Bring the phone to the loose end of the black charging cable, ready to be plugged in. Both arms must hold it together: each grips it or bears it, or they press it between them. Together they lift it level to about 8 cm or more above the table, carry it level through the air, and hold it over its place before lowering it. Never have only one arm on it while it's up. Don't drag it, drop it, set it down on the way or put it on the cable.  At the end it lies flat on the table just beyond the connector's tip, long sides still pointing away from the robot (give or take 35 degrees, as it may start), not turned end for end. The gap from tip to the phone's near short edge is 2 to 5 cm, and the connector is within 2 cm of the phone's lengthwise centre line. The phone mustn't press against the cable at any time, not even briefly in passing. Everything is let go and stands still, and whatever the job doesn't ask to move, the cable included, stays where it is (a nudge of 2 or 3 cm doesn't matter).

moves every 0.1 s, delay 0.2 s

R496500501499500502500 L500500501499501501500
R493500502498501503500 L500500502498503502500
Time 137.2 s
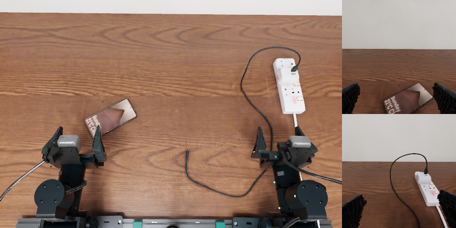C569 R572652301501509600600494500093 L445656300499509600600500501094

R484500505495502508500 L499501504496506505500
R479496507494505512500 L501498506496510507500
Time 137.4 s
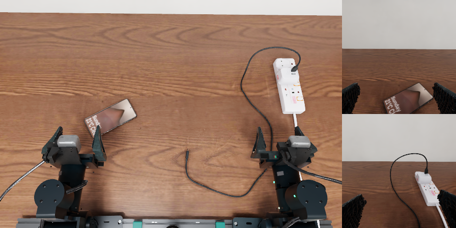C569 R571653301500510599600494501093 L444657300499510600600500501094

R474491509492509517500 L504495508495515510500
R475482511493513521500 L508490509495520512500
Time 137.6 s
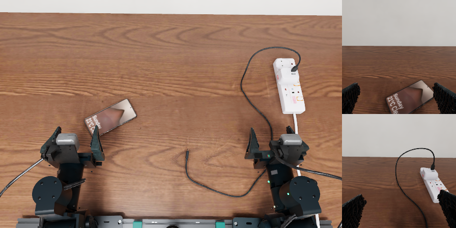C569 R566657302496516599600496505093 L442659301498514599600501501094

R488478510498515518500 L510484506499518510500
R488478511499516520500 L512482507500519511500
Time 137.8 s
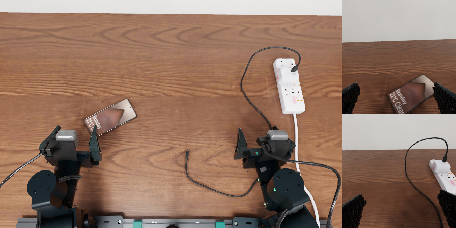C569 R558659303493525597600501506093 L441662302502520598600504497094

R479480512497514522500 L510482508500520513500
R480480512499511519500 L507482508501516511500
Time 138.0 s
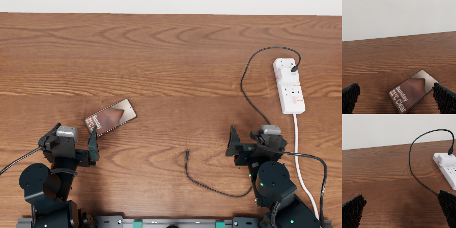C569 R555659304496530595600507501093 L441663303508525596599507490094

R477482512498511521500 L506484508502516512500
R472485513495510522500 L505485509501517513500
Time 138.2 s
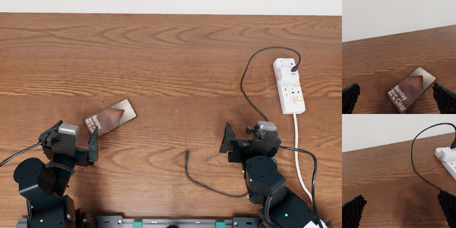C569 R551659305498534594599514497093 L442663304514529595598510482094

R474481512498509520500 L503484509501514511500
R470485512497509521500 L502486509501515511500
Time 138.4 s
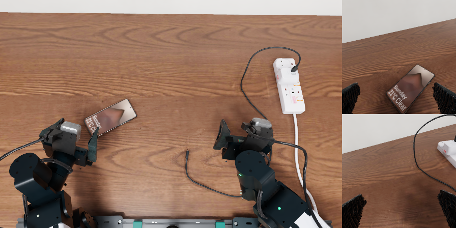C569 R547659307499538592598520493093 L442664305519532593596513476094

R466488512495509522500 L501488510501516512500
R469485512497508520500 L501488510501513511500
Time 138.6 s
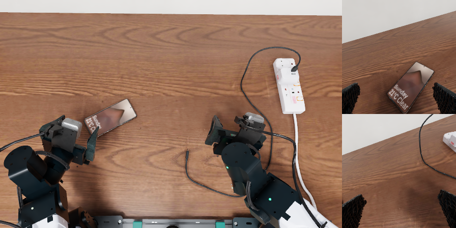C569 R542660308499543590596526489093 L442664306524536590594516469094

R467486513496508521500 L501488510502514512500
R463489513494508522500 L500489511501515512500
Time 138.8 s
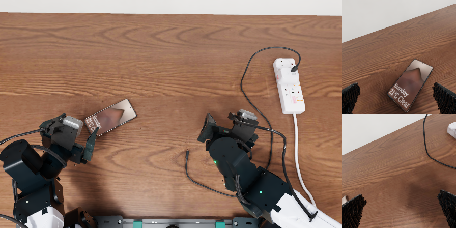C569 R537660309498548588594531485093 L442665307528540587591517463094

R465489512495506520500 L499488511502513511500
R461491512495506521500 L498490512503513511500
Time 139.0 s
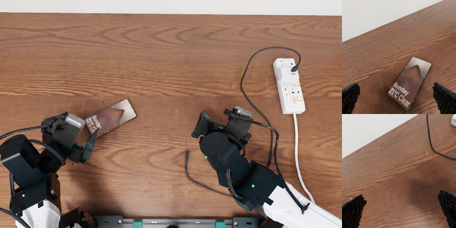C569 R533660311498551586591537480093 L443666307531544584588520457094

R457493512493505521500 L497492512502514511500
R460493512494505519500 L497490512503512510500
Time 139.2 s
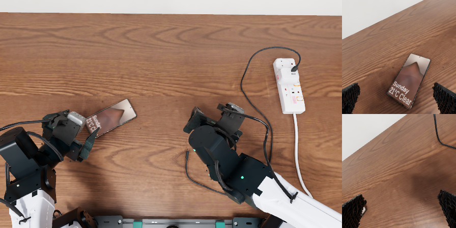C569 R528661312497554584587543476093 L442667308534549580585521451094

R459494511494505520500 L497492513503513510500
R456495512493505521500 L497493513502513510500
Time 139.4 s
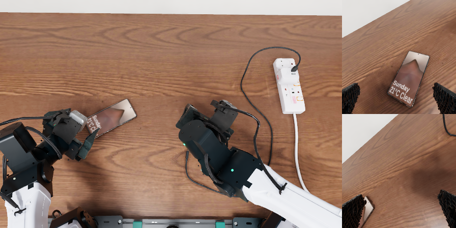C569 R523661314495558581583548472093 L442669309537552577581522446094

R458495511493504519500 L497493513502512509500
R457497511492504519500 L497494513503512510500
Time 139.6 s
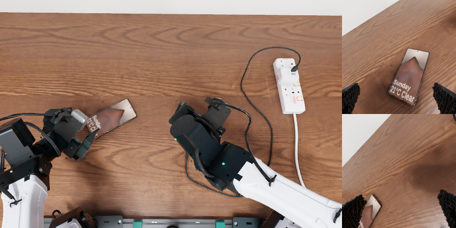C569 R517662316492561579579552468093 L442670310539555574578523441094

R454497511492505520500 L497497514502512510500
R455497511492504519500 L496498514501511509500
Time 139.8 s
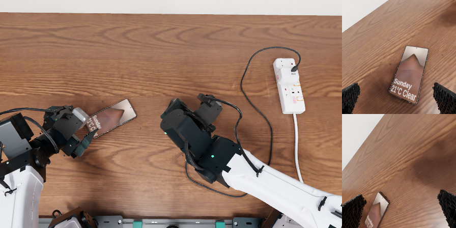C569 R512663317489564576574556464093 L441671311541558570574524437094

R455500510492504519500 L496501514500511509500
R453501511491505518500 L497503514500511508500
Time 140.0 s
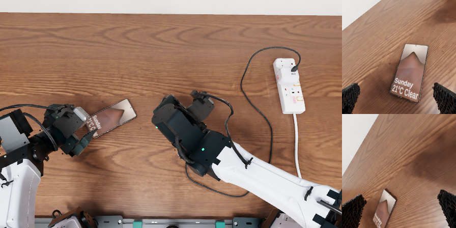C569 R506664319485566574569560460093 L441673312542561567570525433094

R452503511491504518500 L497505514500511508500
R452506510491504517500 L497509513499511507500
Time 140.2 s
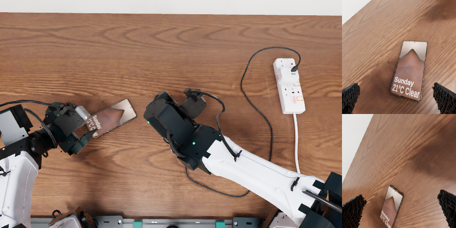C569 R500666320482568571564563456093 L441674313544564563566525429094

R453509510491504516500 L497511513498510506500
R451510510491504515500 L497513513497510505500
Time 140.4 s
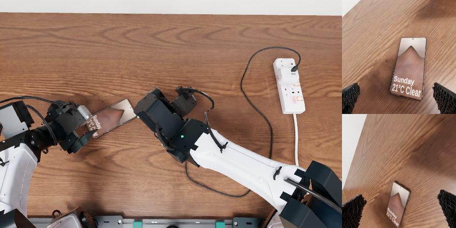C569 R493668322479571568559565451093 L440677313545567559562524425094

R455514509491504513500 L498514511497508504500
R461515508492504511500 L498514510498507503500
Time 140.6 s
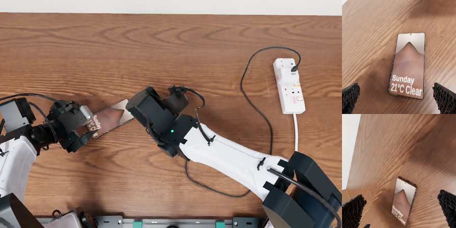C569 R487671324475572565554566447093 L440681314546570554558522422094

R467515506493503508500 L499512509498506502500
R471512505494503507500 L499509510499505501500
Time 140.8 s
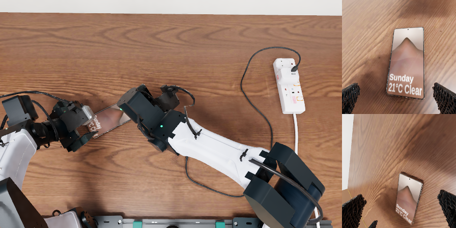C569 R481674325473574561549566443093 L440685314547573550556519419094

R476506504496502506500 L499504510500504501500
R481505503497502505500 L499502509501503500500
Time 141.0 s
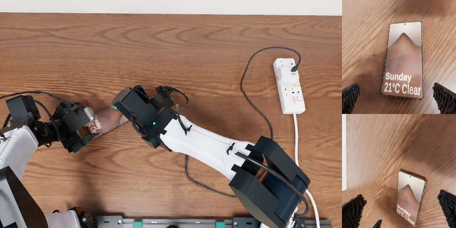C569 R477678326472576559547564440093 L440688314548575546554516417094

R485505503498501503500 L499500509501503500500
R487505502 L500500508
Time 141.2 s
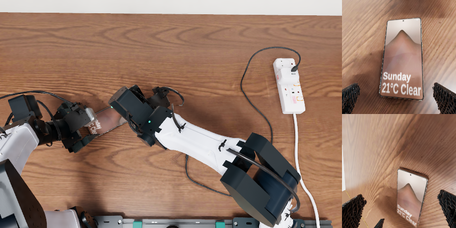C569 R475680326471577557546564438093 L440690314549576544553514417094

R488505502499501502500 L499499509502502500500
R488504502 L500499508501502500500
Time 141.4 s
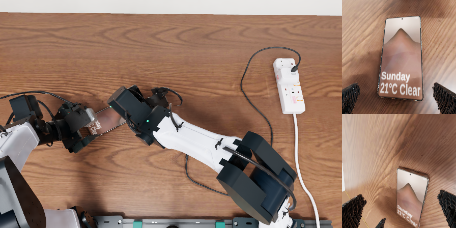C569 R474682326471577556545563437093 L440691314549576543553513416094

R488503502499501502500 L500500508
R487503503 L500500508501502500500
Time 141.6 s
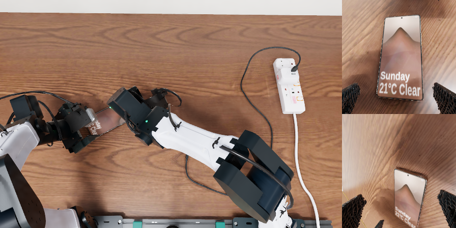C569 R474684326472578556545562436093 L440692314549576542553513416094

R487500503 L500498508
R489499502 L499497509502502500500
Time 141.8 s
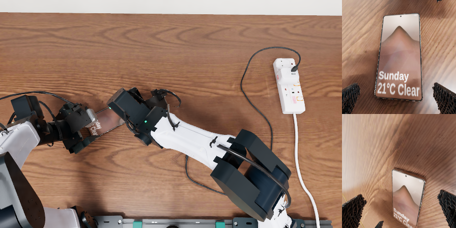C569 R473685326472579555546561435093 L440692313549576541553511416094

R489496502 L499496509503502500500
R489495503 L499495510503502500500
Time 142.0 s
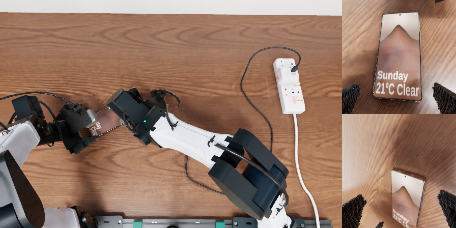C569 R473686326472579555546561435093 L440693313549577541553511416094

R490495503 L499495510503502500500
R489495503 L499494510503502500500
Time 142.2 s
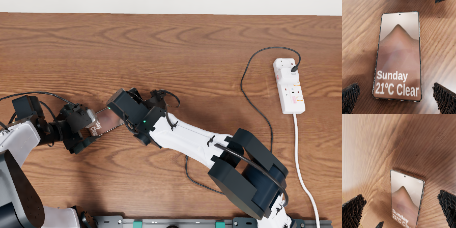C569 R473686326473579554546561435093 L440693313550577541553510416094

R490495503 L499494510503502500500
R490495503 L499494510503502500500
R490495503 L499494509503502500500
R490495503 L500494509503502500500
R490495503 L500494509503502500500
R492496502 L499494509503502500500
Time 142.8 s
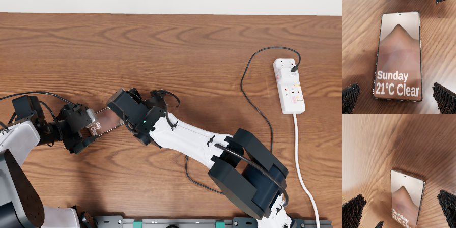C569 R473686326472579555545561435093 L440693313550577541553510416094

R495498500 L500494509503502500500
R497500500 L500494509503502500500
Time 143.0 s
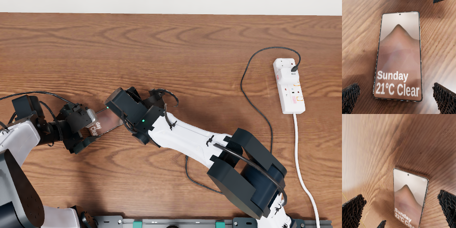C569 R472685327471578555545562435093 L440693313550577541553511416094

L500494509503502500500
L500495509503502500500
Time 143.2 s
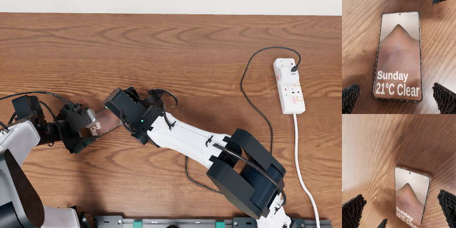C569 R471685327471578555544562435093 L440693313550577541553511416094

L500494509503502500500
L500495507
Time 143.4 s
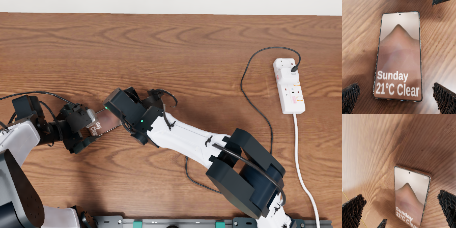C569 R471685327471578555544562435093 L440693314550577541552511416094

L500496507
L500496506
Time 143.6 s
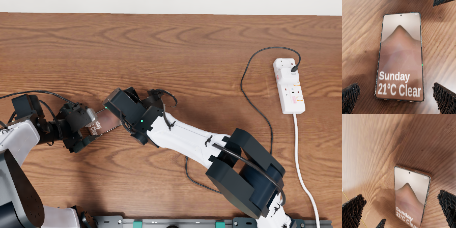C569 R471685327471578555544562435093 L440693314549577541552511415094

L500496506
L500496506
L500496506
L500496506
L500496506
L501497505
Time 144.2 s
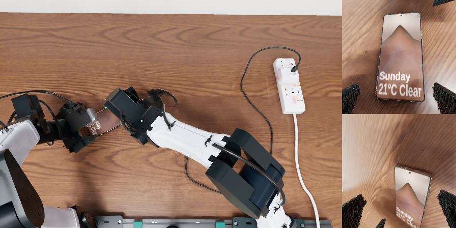C569 R471685327471578555544562435093 L440693314549577541552512415094

L502498502
L502499501
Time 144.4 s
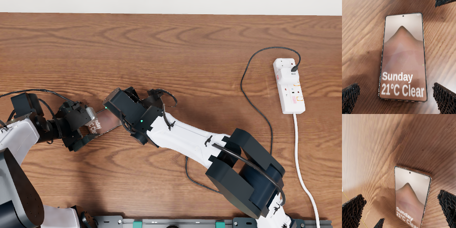C569 R471685327471578555544562435093 L440692315549577541552513415094

L502499501
L502499501
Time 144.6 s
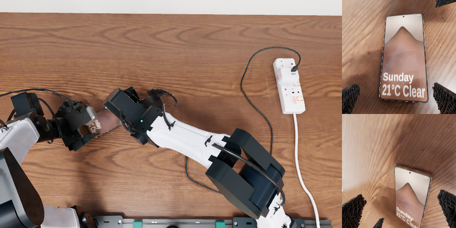C569 R471685327471578555544562435093 L440692315549577541551513415094

R496503502498499499500 L500503501499500498500
R493506503497498499500 L499508500497500497500
R494512501496497498500 L499512499495499496500
R498516498495497496500 L500514498495499496500
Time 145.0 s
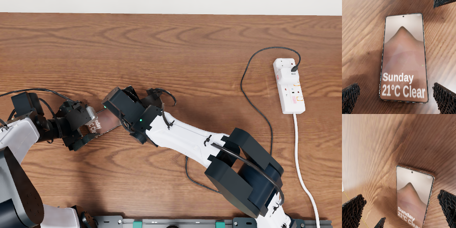C569 R469685328470578555544562435093 L440693315550577541551512415094

R502518497495498496500 L501513496495499496500
R503516497496498496500 L501512496495499497500
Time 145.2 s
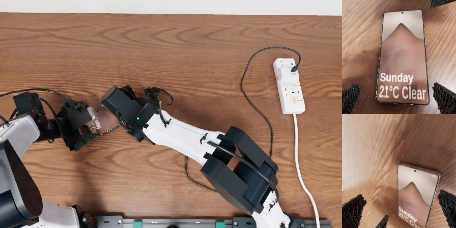C569 R468687328470579554544561435093 L440695315551577538551508414094

R505513498497499497500 L501509497496499497500
R505511498497499497500 L500508498497499497500
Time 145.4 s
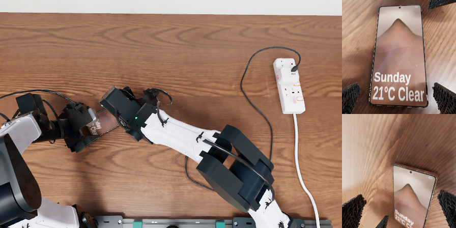C569 R467689328471580552546559434093 L440698314552577536551505414094

R505510498498499497500 L500507497497499497500
R505510498498499497500 L500507497497499497500
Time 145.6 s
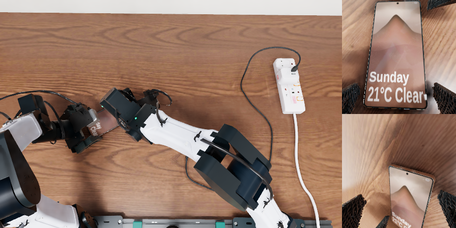C569 R468691327472581551546558433093 L441700314553578534551502414094

R505511498497499497500 L500507497497499498500
R506511498497499497500 L500509495496499498500
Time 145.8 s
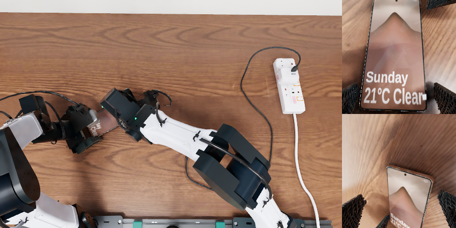C569 R468692327472582551547558433093 L441701314554577533551500414094

R505508498498499497500 L500509494496499499500
R505505499498499498500 L500509493496499499500
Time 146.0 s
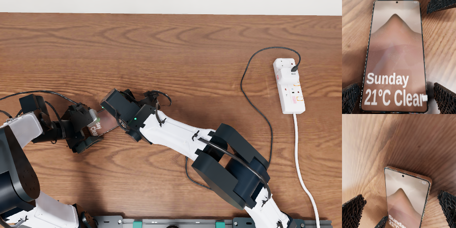C569 R468693327473582550547557432093 L441701314555577533551500414094

R505504499498499498500 L499509492496499500500
R504504499498499498500 L499509492496499500500
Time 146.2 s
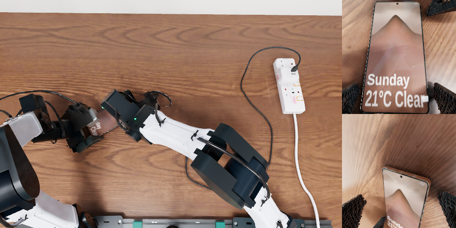C569 R468694327473582550547557432093 L441701314556576533551500414094

R504504498498499498500 L499509492495499500500
R504505498499499498500 L499509493495498500500
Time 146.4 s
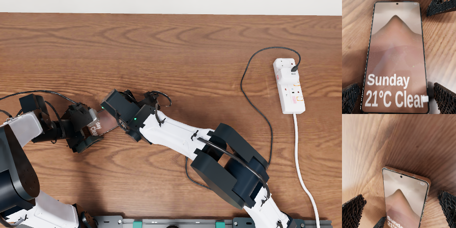C569 R468694327473582550547557432093 L441701314556576533551500414094

R505505498499499497500 L499509493495498500500
R505505499498499497500 L499509492495498500500
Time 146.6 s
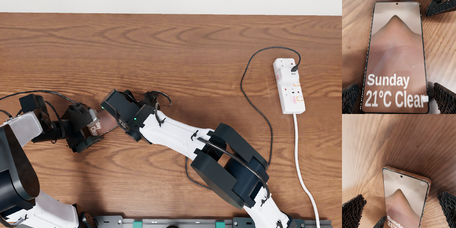C569 R468694327473582550547557432093 L441701314556576533551500414094

R505504499499499498500 L499509492496498500500
R505504499 L499509492496498500500
R506504499 L500509492495498500500
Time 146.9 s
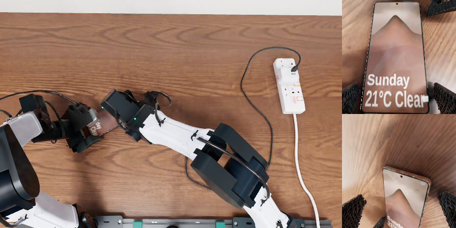C569 R468694327473582550547556432093 L441701314556576533550500414094

R506505499 L500509491495498500500
R506505498499499498500 L500509492495498500500
R505505498 L499509492495498500500
R505504498 L499509492495498500500
R506505499 L499509492496498500500
R506505499 L499509492496498500500
R506504499 L500509492495498500500
R506505498499499498500 L500509491495499500500
R505504498 L500509492495498500500
R506505498499499498500 L499509492496498500500
R506505499 L499509492495498500500
R506505499499499498500 L499509492495498500500
R506505499 L499509492495498500500
R505505498499499498500 L499509492496498500500
R500505504499499498500 L500509496496498500500
R494504510499499498500 L500509500495498500500
R494504509499499498500 L500509499495498500493
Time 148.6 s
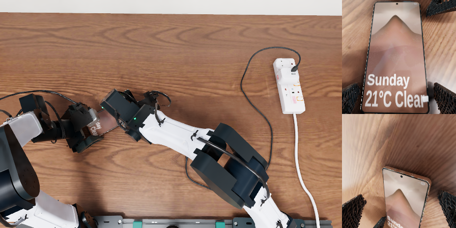C569 R468694327473582550547556432093 L441701314556576533550500414094

R499505504498499498500 L499510497495498500493
R504505501498499497500 L500510494495498500486
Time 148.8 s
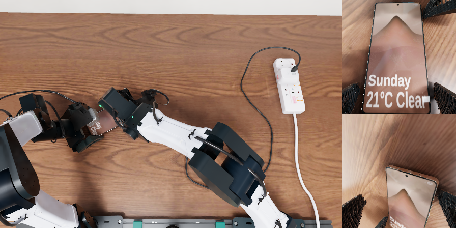C569 R466694329473582550547557433093 L441701315556576533551500414092

R504504501498499498500 L500510493494498500486
R504505501 L501509493494498500486
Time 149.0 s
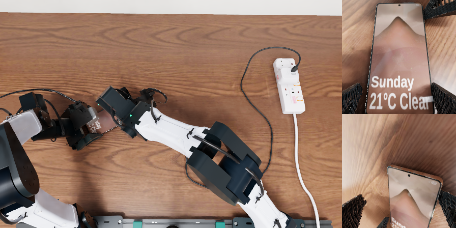C569 R465694329473582550547557433093 L441701316556576533551500414085

R504505500 L500509493495498501486
R504505500 L500509494495498501493
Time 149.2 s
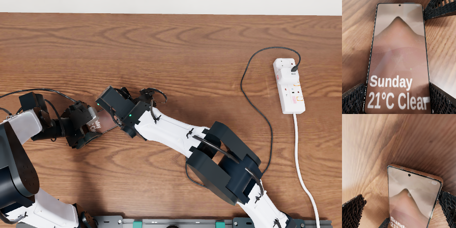C569 R465694329473582550548556433093 L441701316557575533551500414079

R504505500 L500510493495498501493
R503499506501500499500 L504511488493500500493
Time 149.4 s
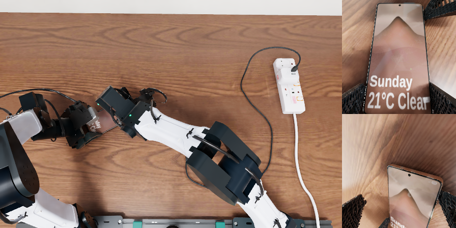C569 R465694329473582550548556433093 L441701316557575533551500414079

R501493511503501501500 L509513482491501498490
R499488516505502503500 L512514478491503498490
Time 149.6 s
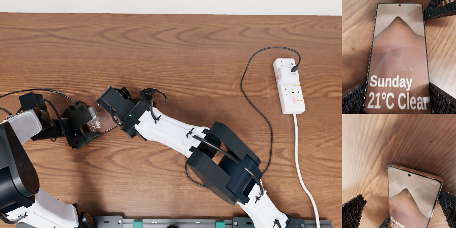C569 R465694329473582550548556433093 L441701316557575533551500414079

R498482521507503504500 L516515473489504497490
R498479521507503505500 L516512474490504497490
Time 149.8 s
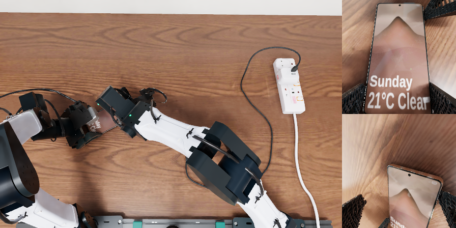C569 R465694329473582550548556433093 L441701316557575533551500414079

R497475521507503505500 L515509475490504497490
R497467521508503506500 L515503477491504497490
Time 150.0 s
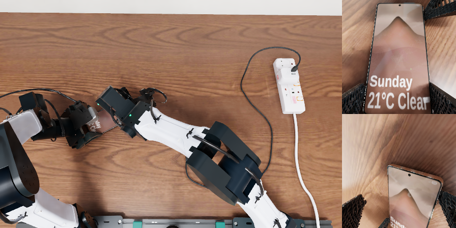C569 R465694329473582550548556433093 L441701316557575533551500414079

R496458522509503507500 L515497479493504498490
R497450522509503506500 L515489480495505498490
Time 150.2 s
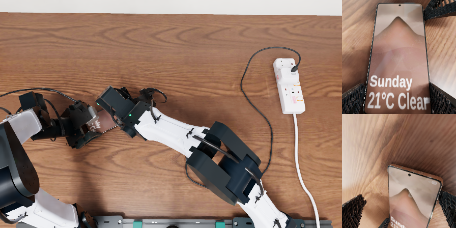C569 R465694329472582549548556433093 L441700316556576532551499414079

R498441522509503506500 L515481481496505497490
R499433524511504507500 L515474484498506497490
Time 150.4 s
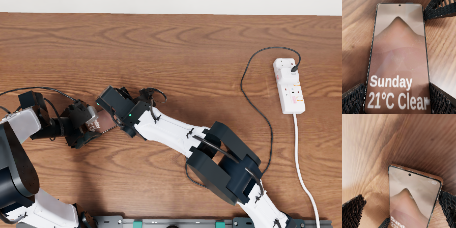C569 R464694329472583548548556432094 L440700315556577531552496414079

R501426527513505507500 L516468488501506497490
R502432527513506507500 L517475490502506496490
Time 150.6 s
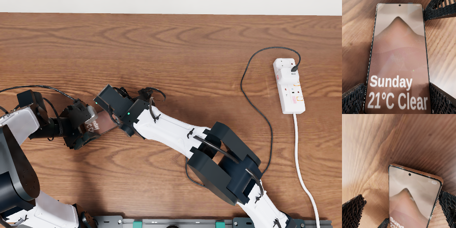C569 R464692328472584546549554432094 L440698314555579528552494415079

R503432527513506507500 L517475490503506495490
R504431526512505506500 L518473489501506495490
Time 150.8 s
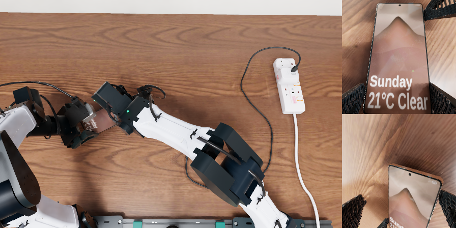C569 R463688328471584546549554432094 L440693314554579528553494415079

R506422526513504506500 L520463490502505495490
R505428527514505507500 L519469492504505495490
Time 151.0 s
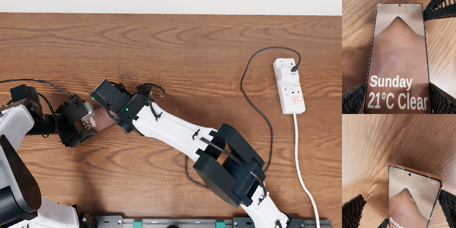C569 R463685328472584545550553431094 L440691313554579528553494415079

R508426527514504507500 L522466492504505495490
R516430527512500506500 L535469490502502493490
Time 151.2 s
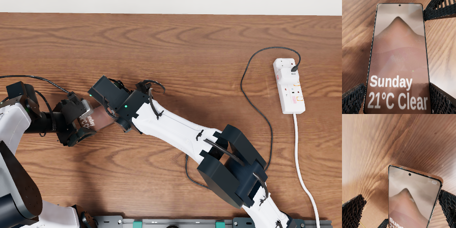C569 R463681328472584545550553432094 L440686313554579528553494415079

R515436526512500506500 L534474490502502493490
R518436527512496507500 L542474489502500492490
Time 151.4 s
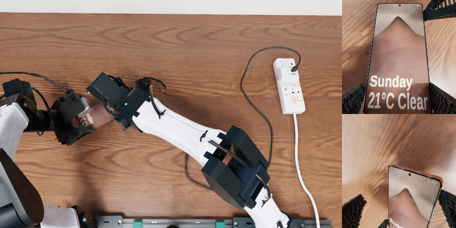C569 R464677328472584546550554432094 L441682313553580529554495416079

R518442523511495507500 L543480486500499490490
R524449521510491506500 L554485482499498489490
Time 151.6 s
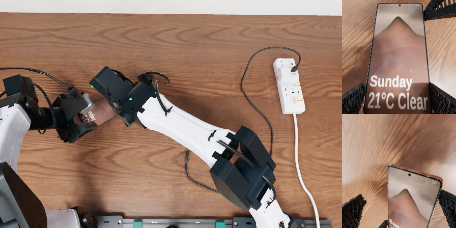C569 R466673330470583546551555434094 L443677315551579532555498417079

R526456517510488505500 L562491477497497488490
R522462515509488505500 L558496475495498487490
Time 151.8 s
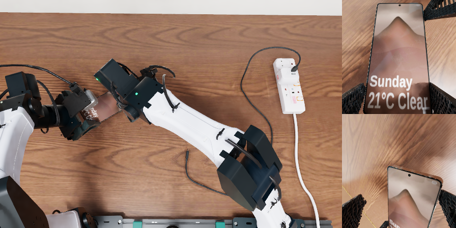C569 R469669332468583547553556436094 L446674316550579537559501419079

R519464513509486506500 L559497473494498486490
R519465513509484506500 L563496473494498486490
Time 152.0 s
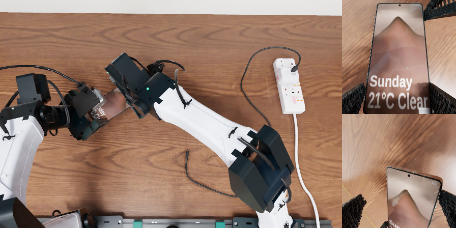C569 R474667333467583545556556439094 L452672316547578541562503422079

R517465511509486506500 L561496473494501486490
R515464510509484507500 L563495472493501485490
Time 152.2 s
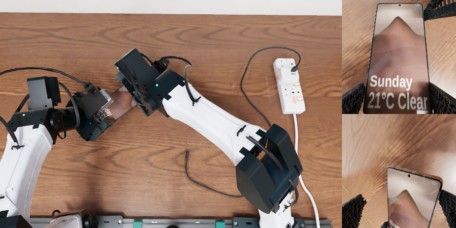C569 R478667334464583543560555442094 L457672316545578544567503426079

R515465509509482507500 L567495471493502485490
R512466508509483507500 L563497470493504485490
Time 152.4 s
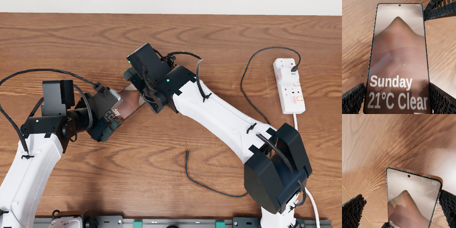C569 R482666335462583540563555445094 L462671316542578546572503431079

R511466506509482507500 L565495470494505485490
R512467503509480507500 L569495468493505486490
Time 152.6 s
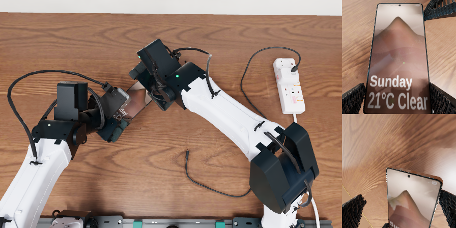C569 R486666337460584538566555449094 L468671316538578549577502436079

R510468502508482507500 L566496468494508486490
R509467500508480508500 L567494469494508486490
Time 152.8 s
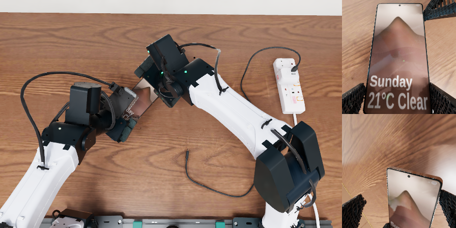C569 R489666338458583535569555453094 L473671316535578551581502441079

R509467500508479508500 L571493470494507486490
R507468499508480508500 L568493471494509486490
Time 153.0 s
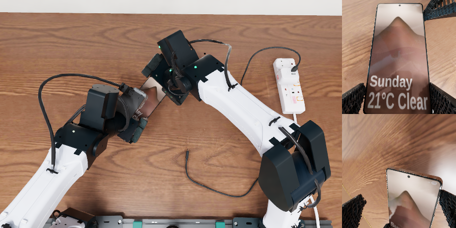C569 R493666339456584532572554457094 L478670315532578553585502447079

R506468500509479509500 L571491474494508487490
R506467501510478510500 L574488476494508487490
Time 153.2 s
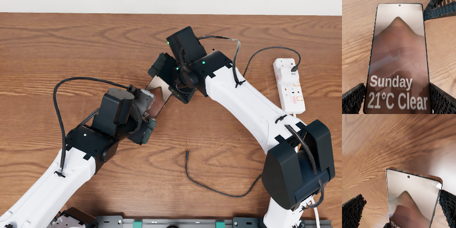C569 R497666339454584527575553461094 L484670314529578555588501452079

R503466500509480510500 L570488477494509488490
R502465500510478511500 L571486478495507487490
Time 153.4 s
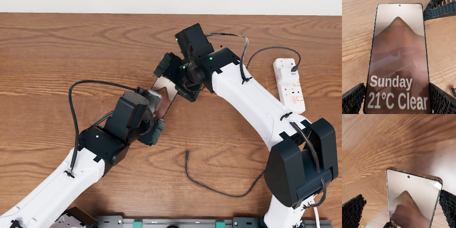C569 R501666339452585524577553465094 L489671313526578556590501457079

R501464501510477511500 L574484479495505488490
R497463502510478512500 L569483481496506488490
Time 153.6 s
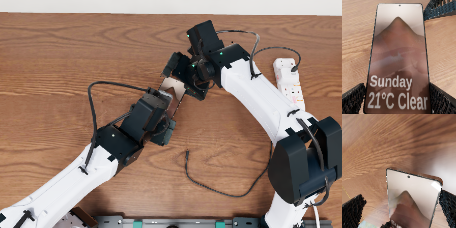C569 R506666339451585520579553468094 L495671313524579557592500461079

R494464502510477514500 L569484483496504488490
R491469499508476515500 L568488482495502489490
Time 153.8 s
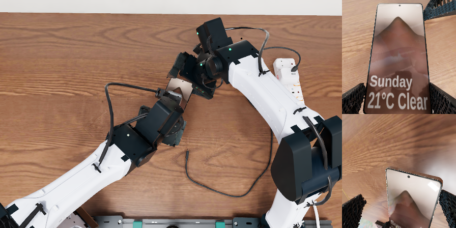C569 R512666340451586517581552472094 L502670313521579558594500466079

R490473498506477515500 L565491481495504490490
R485475497506478515500 L561494482495504490490
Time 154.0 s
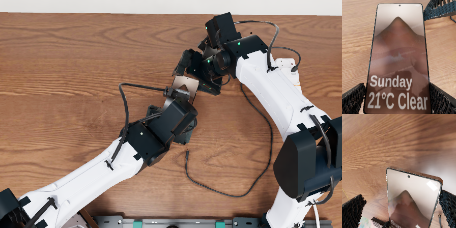C569 R515664341450585515582552478094 L507669313519578559596499471079

R481475496507479516500 L556494483496504490490
R480476496506481516500 L554495483496505490490
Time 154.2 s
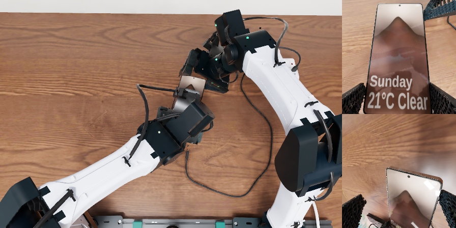C569 R519665341450586511584552482094 L513669314515579560597499476079

R478476494505482517500 L551495482496506490490
R474475494505484517500 L544493482496508491490
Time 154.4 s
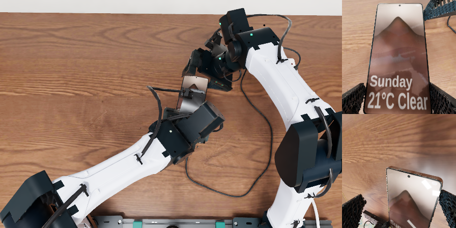C569 R522665342449586510585552487094 L516670314513578561598499481079

R471477493505487517500 L540496483497510491490
R469479494504489517500 L537497483497512491490
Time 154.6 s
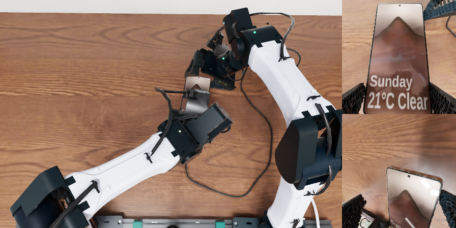C569 R523666342449586508585552491094 L519670314511578561599498485079

R470483493503490516500 L536500483497513492490
R470486492502490516500 L536502482496514492490
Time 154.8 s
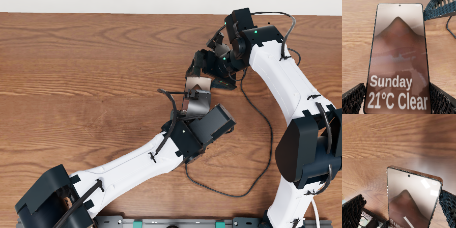C569 R524666342448585507585552493094 L520671314510578562599498487079

R470489491501490516500 L536505480496514492490
R470491489500490516500 L535506479495515493490
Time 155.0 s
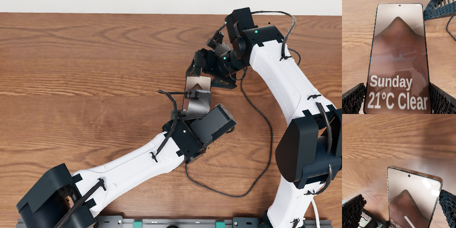C569 R524666343448585508585552494094 L520671315510577562599497488079

R469490488500490516500 L534505478495515493490
R468489487499491516500 L533503477495516494490
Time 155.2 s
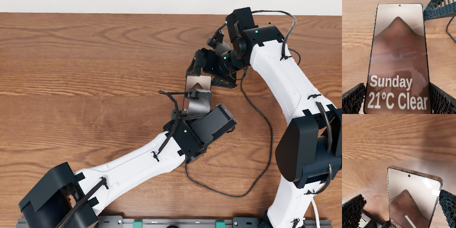C569 R524666343448585509585553495094 L521672315510577563599496489079

R468488487499491516500 L532502476495516494490
R469488486499491516500 L532502476495516494490
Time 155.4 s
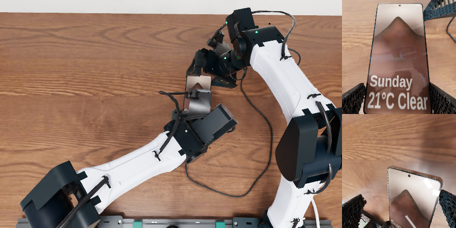C569 R524666344448585509585553496094 L521672316510577563599496489079

R468488486499491516500 L532502476495516494490
R468487486499491516500 L532502476495516494490
R469486486499491516500 L532501476495516493490
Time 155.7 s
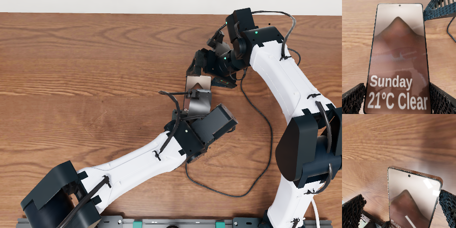C569 R524667344448585509585553496094 L521672316510577563599496490079

R469486486499491516500 L532501476495516493490
R468497486499491516500 L532510475495516494490
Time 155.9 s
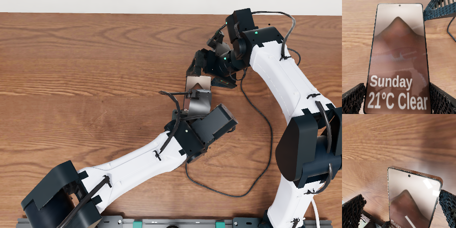C569 R524667344448585509585553496094 L521672316510577563599496490079

R468507485498491515500 L532519475495516494490
R467519480498491515500 L530530471495516494490
R466525476497491514500 L529536467495516494490
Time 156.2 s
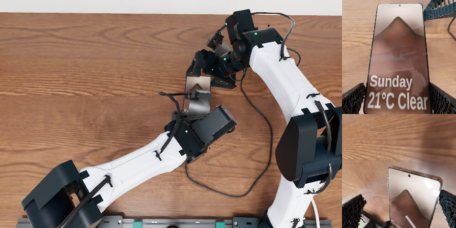C569 R524668344447584509584553496094 L521674316509577563599496490079

R465523474497491514500 L528533466495516494490
R465520475497491513500 L528530467495515494490
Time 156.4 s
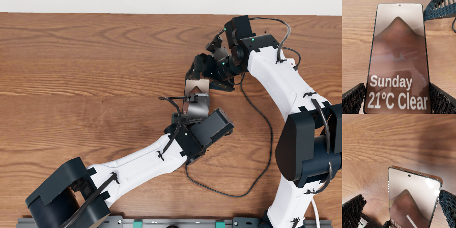C569 R524674343446584510584554497094 L521680315509577563599496490079

R465518477498491513500 L528528469495515494490
R466510479498491513500 L529520471495515494490
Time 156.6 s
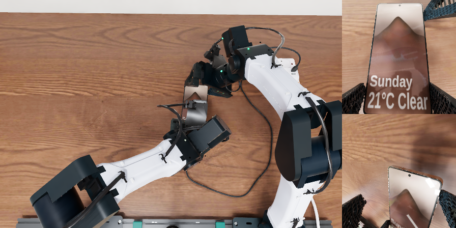C569 R523680341446584509584554497094 L520686313510577563599496490079

R467505481497492513500 L530515473495515494490
R468501484498492513500 L531511476496515494490
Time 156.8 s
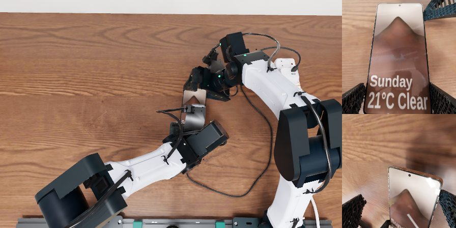C569 R523684340446584509584555497094 L520690312510577563599496490079

R468500485499492513500 L531511477496515494490
R468501484498492513500 L531511476496516494490
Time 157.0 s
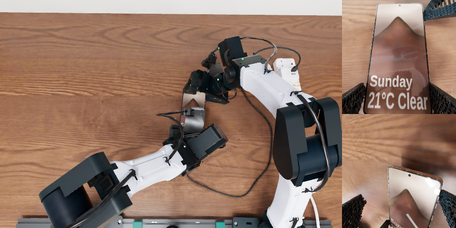C569 R523687340446584508584555497094 L520693312509577563599496490079

R468500484498492513500 L531510476496516494490
R468500484498492513500 L531510476495516494490
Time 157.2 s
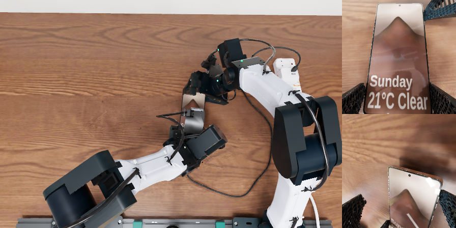C569 R523689340446584509584555497094 L520695312509577563599496490079

R468496484498492513500 L531506477495516494490
R468495484498492513500 L532505477496516494490
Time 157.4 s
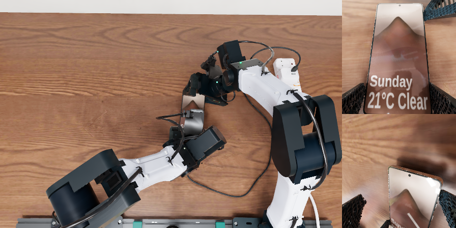C569 R523691340446584509584555497094 L520697312509577563599496490079

R468495485498492513500 L532506477496516494490
R468496484498492513500 L532506477496516494490
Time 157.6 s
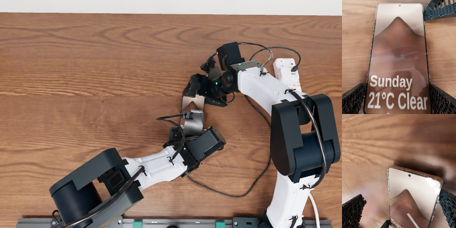C569 R523692340446584509584555497094 L520698312509577563599496490079

R468496484498492513500 L532506477496516494490
R468496484498492513500 L532506477495516494490
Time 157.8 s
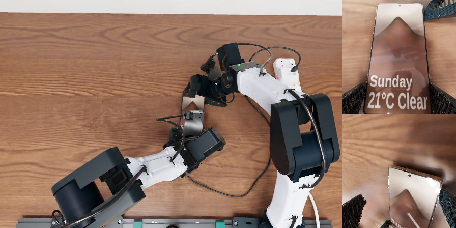C569 R523693340446584509584554497094 L520699312509577563599496490079

R468496483498492513500 L532505476495516494490
R468496482497492513500 L532504474494516493490
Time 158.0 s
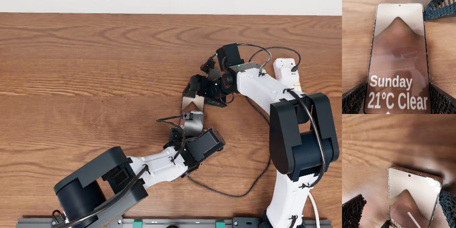C569 R522694340446583509584555497094 L520700312509576564599496491079

R469496481497491513500 L532504474494516493490
R469496481497491513500 L532504474493517493490
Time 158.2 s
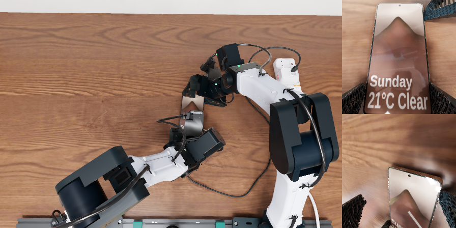C569 R522694341445583510583555497094 L520700313509576565600496491079

R469496481497491513500 L532504474493516493490
R469495481497491512500 L532504474493516493490
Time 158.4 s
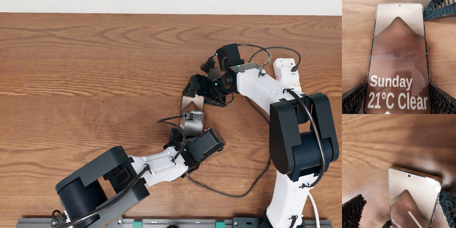C569 R522694341445583510583555497094 L520700313509576565600497491079

R469496481497491512500 L532504474493517493490
R469495481497491513500 L532504474493516493490
R474492489499493511500 L531499481495514493490
R479488497501495509500 L530495488497512493490
R484491498501496506500 L523496491498509495490
R489494498501497504500 L516498494498506496490
R499497498500498502500 L509499497499503498490
R509500498500499500500 L502501499500501500490
R509500499 L502500499500501499515
R506500498 L503500499500501499515
R505500497 L502501499500500500511
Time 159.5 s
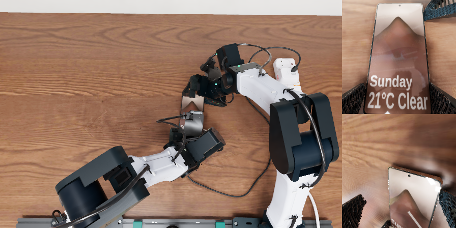C569 R522694341445583510584555498094 L520700313509576565599496491081

R504500497 L498502500
R504500497 L498501500
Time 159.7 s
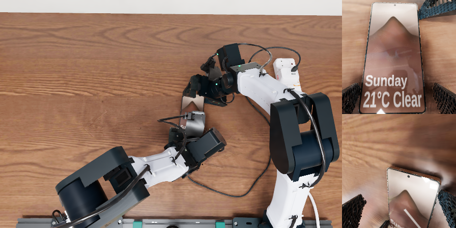C569 R523694341446583510584555499094 L521700312511576564599495489092

R504500497 L497502500
R504496498500500501500 L499495501501499499500
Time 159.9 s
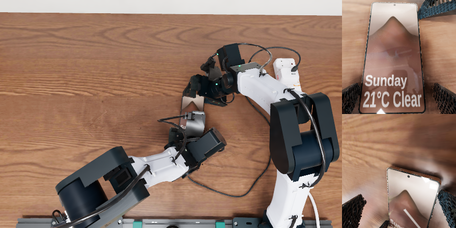C569 R523694341446583510584555499094 L521700312511576564599495489093

R504492498 L501489502502499497500
R502481501504500502500 L504473504505499493500
R500470504507500503500 L507456506507499489500
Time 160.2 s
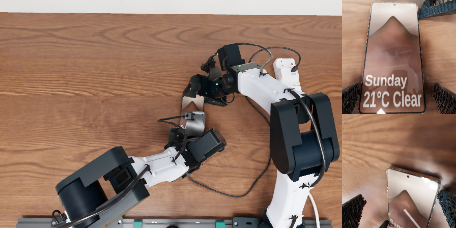C569 R523694341446583510584555499094 L521700312511576564599495489093

R499457506511500504500 L506443495508499489500
R498445507514500504500 L503439483508498490500
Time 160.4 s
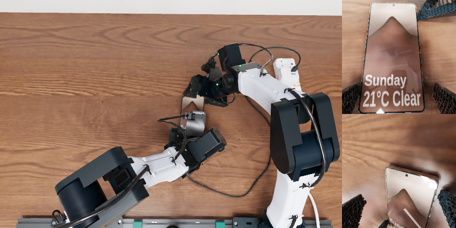C569 R523694340446583510584555499094 L522699312513576564599493488093

R498446506513500504500 L499453473505498495500
R499456503511500504500 L494467474504496498500
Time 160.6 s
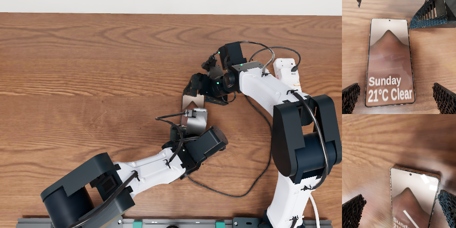C569 R523690341445582513583555501094 L524690311517573566598489487093

R500467501508500503500 L491478479503494500500
R501472500506500503500 L491480486503493499500
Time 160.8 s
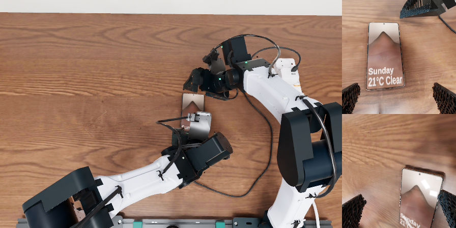C569 R523683343444581518582557505094 L525684305520573565598488484093

R501474500506500503500 L493480490504493498500
R501475500506500503500 L496479494504494497500
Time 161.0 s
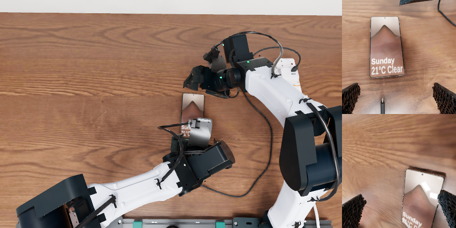C569 R522680343443580520582557506094 L524683300518575564598491484093

R500475499506500503500 L498479496505494497500
R500476499505500502500 L498480498505494497500
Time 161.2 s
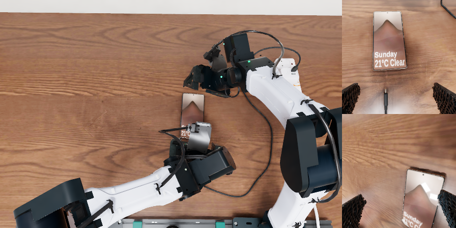C569 R522679343443579521582557507094 L523683297516576563599493484093

R501478499505500502500 L498480499505494496500
R501479499505500502500 L498481499505495496500
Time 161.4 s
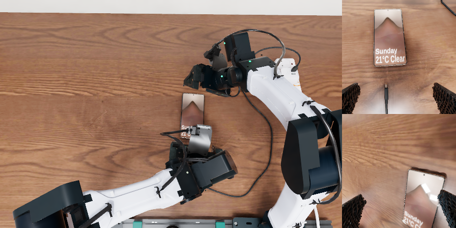C569 R522677343443579522582557507094 L523682295514576563599494485093

R500478499505500502500 L498481499505495496500
R501478499505500502500 L498481500505495497500
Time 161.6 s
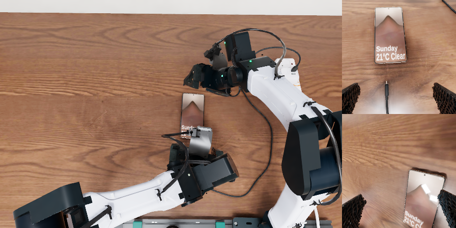C569 R522677344443579522582557508094 L522682294513577563599495485093

R501480499505500502500 L499482503505495496500
R501481499504500502500 L500482506505495495500
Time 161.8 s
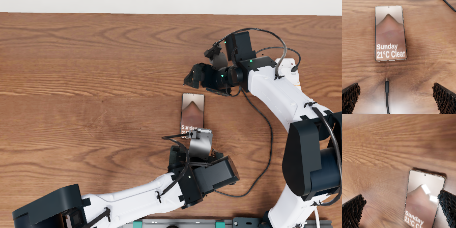C569 R522676344442579523582557508094 L522682292513577562599495485093

R501482498504500502500 L499483507505496495500
R501482498504500502500 L499483506505496496500
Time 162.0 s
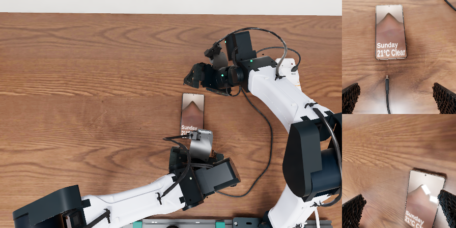C569 R522676344442578523581557508094 L522682292512577562599495486093

R501482498504500502500 L498484506505496496500
R501482498504500502500 L498484506505496496500
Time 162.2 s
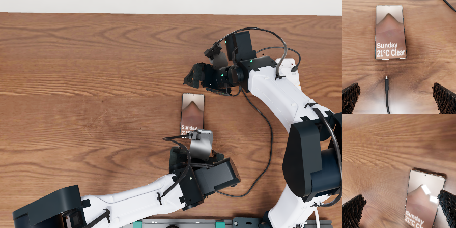C569 R522675344442578523581557508094 L522681292513577562599495486093

R501483498504500502500 L498484506505496496500
R501487498503500502500 L498484506505496496500
R501495498 L499484506505496496500
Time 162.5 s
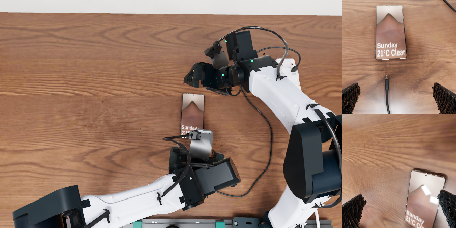C569 R522673344442578525581558510094 L522681292513577562599495486093

R501501497 L498484506505496496500
R501502497 L498484506505496496500
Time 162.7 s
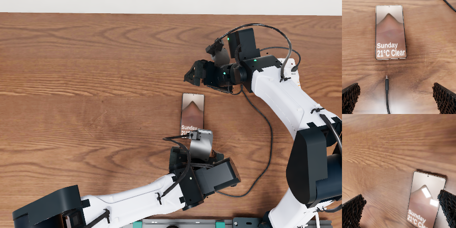C569 R522671344441577526581558511094 L522681292513577562599495486093

R501502497 L498484506505496496500
R501502497 L499484506505496496500
R500502497 L499484506505496496500
R500501498 L499486506505497497500
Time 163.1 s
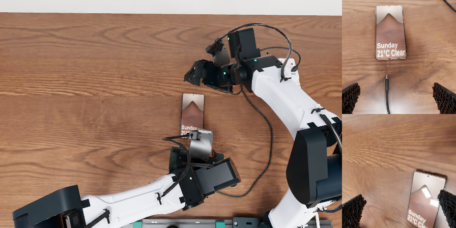C569 R522671344441577526581558511094 L522681292513577562599495486093

L498489505504497498500
L498490504504497498500
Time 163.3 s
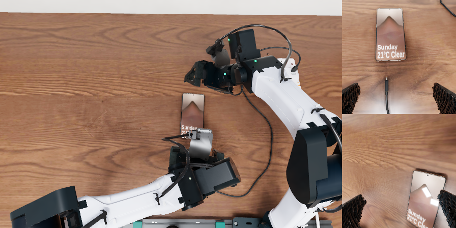C569 R522671344441577526581558510094 L523680292513576563599494487093

L498490504504497498500
L499490504504497497500
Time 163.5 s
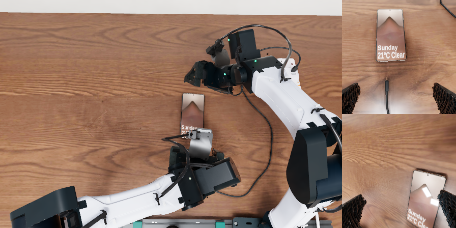C569 R522671343441577526581558510094 L522680292513576563599494487093

L499490504503498498500
L499491504503498498500
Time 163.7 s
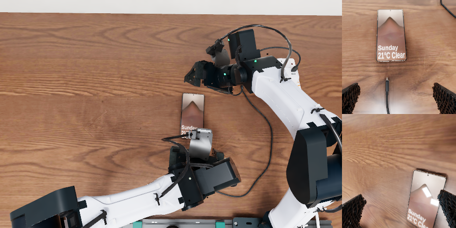C569 R522671343441577526580558510094 L522680292513576564599494487093

L499491504503498498500
L499491504503498498500
L499491504503498498500
L499491504503498498500
L499491504503498498500
L499492504503498498500
L499494503503498498500
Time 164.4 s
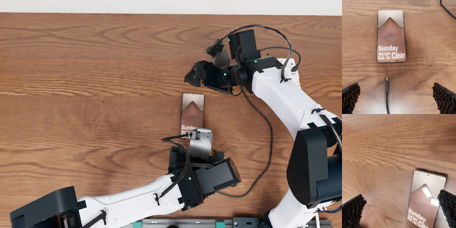C569 R522671343441576526580559511094 L522679292513576564599494488093

L499497502
L500498502
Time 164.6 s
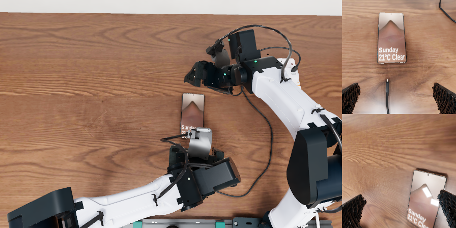C569 R522671343441576526580559511094 L522678293513575565599493488093

hold
hold
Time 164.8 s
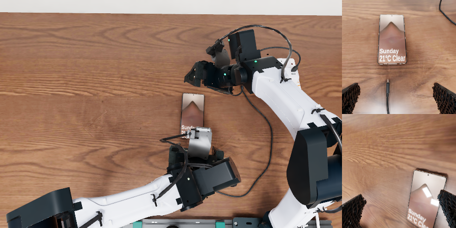C569 R522671343441576526580559511094 L522677293513574566599493489093

hold
hold
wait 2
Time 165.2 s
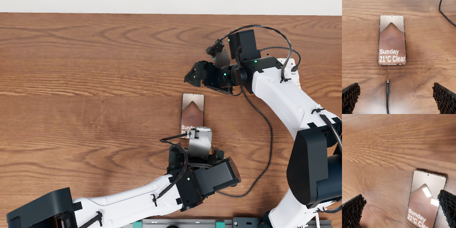C569 R522671343441576526580559511094 L522677293513574566599493489093

hold
hold
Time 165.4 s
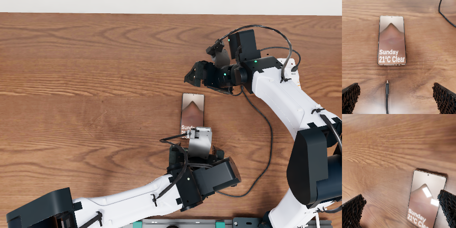C569 R522671343441576526580559511094 L522677293513574567599492489093

hold
hold
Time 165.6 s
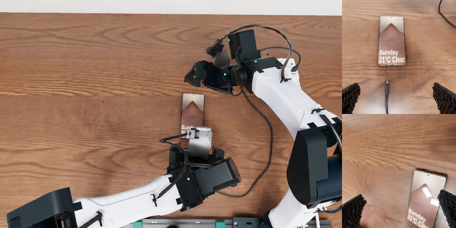C569 R522671343441576526580559511094 L522677294513573567599492489093

hold
hold
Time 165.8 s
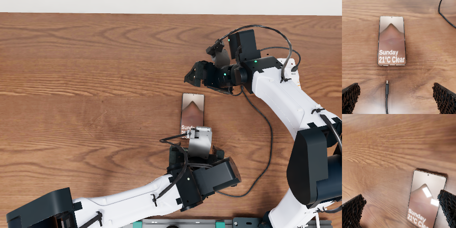C569 R522671343441576526580559511094 L522677294513573567599492489093

hold
hold
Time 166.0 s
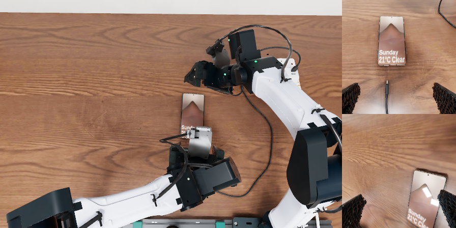C569 R522671343441576526580559511094 L522677294513573567599492489093

done
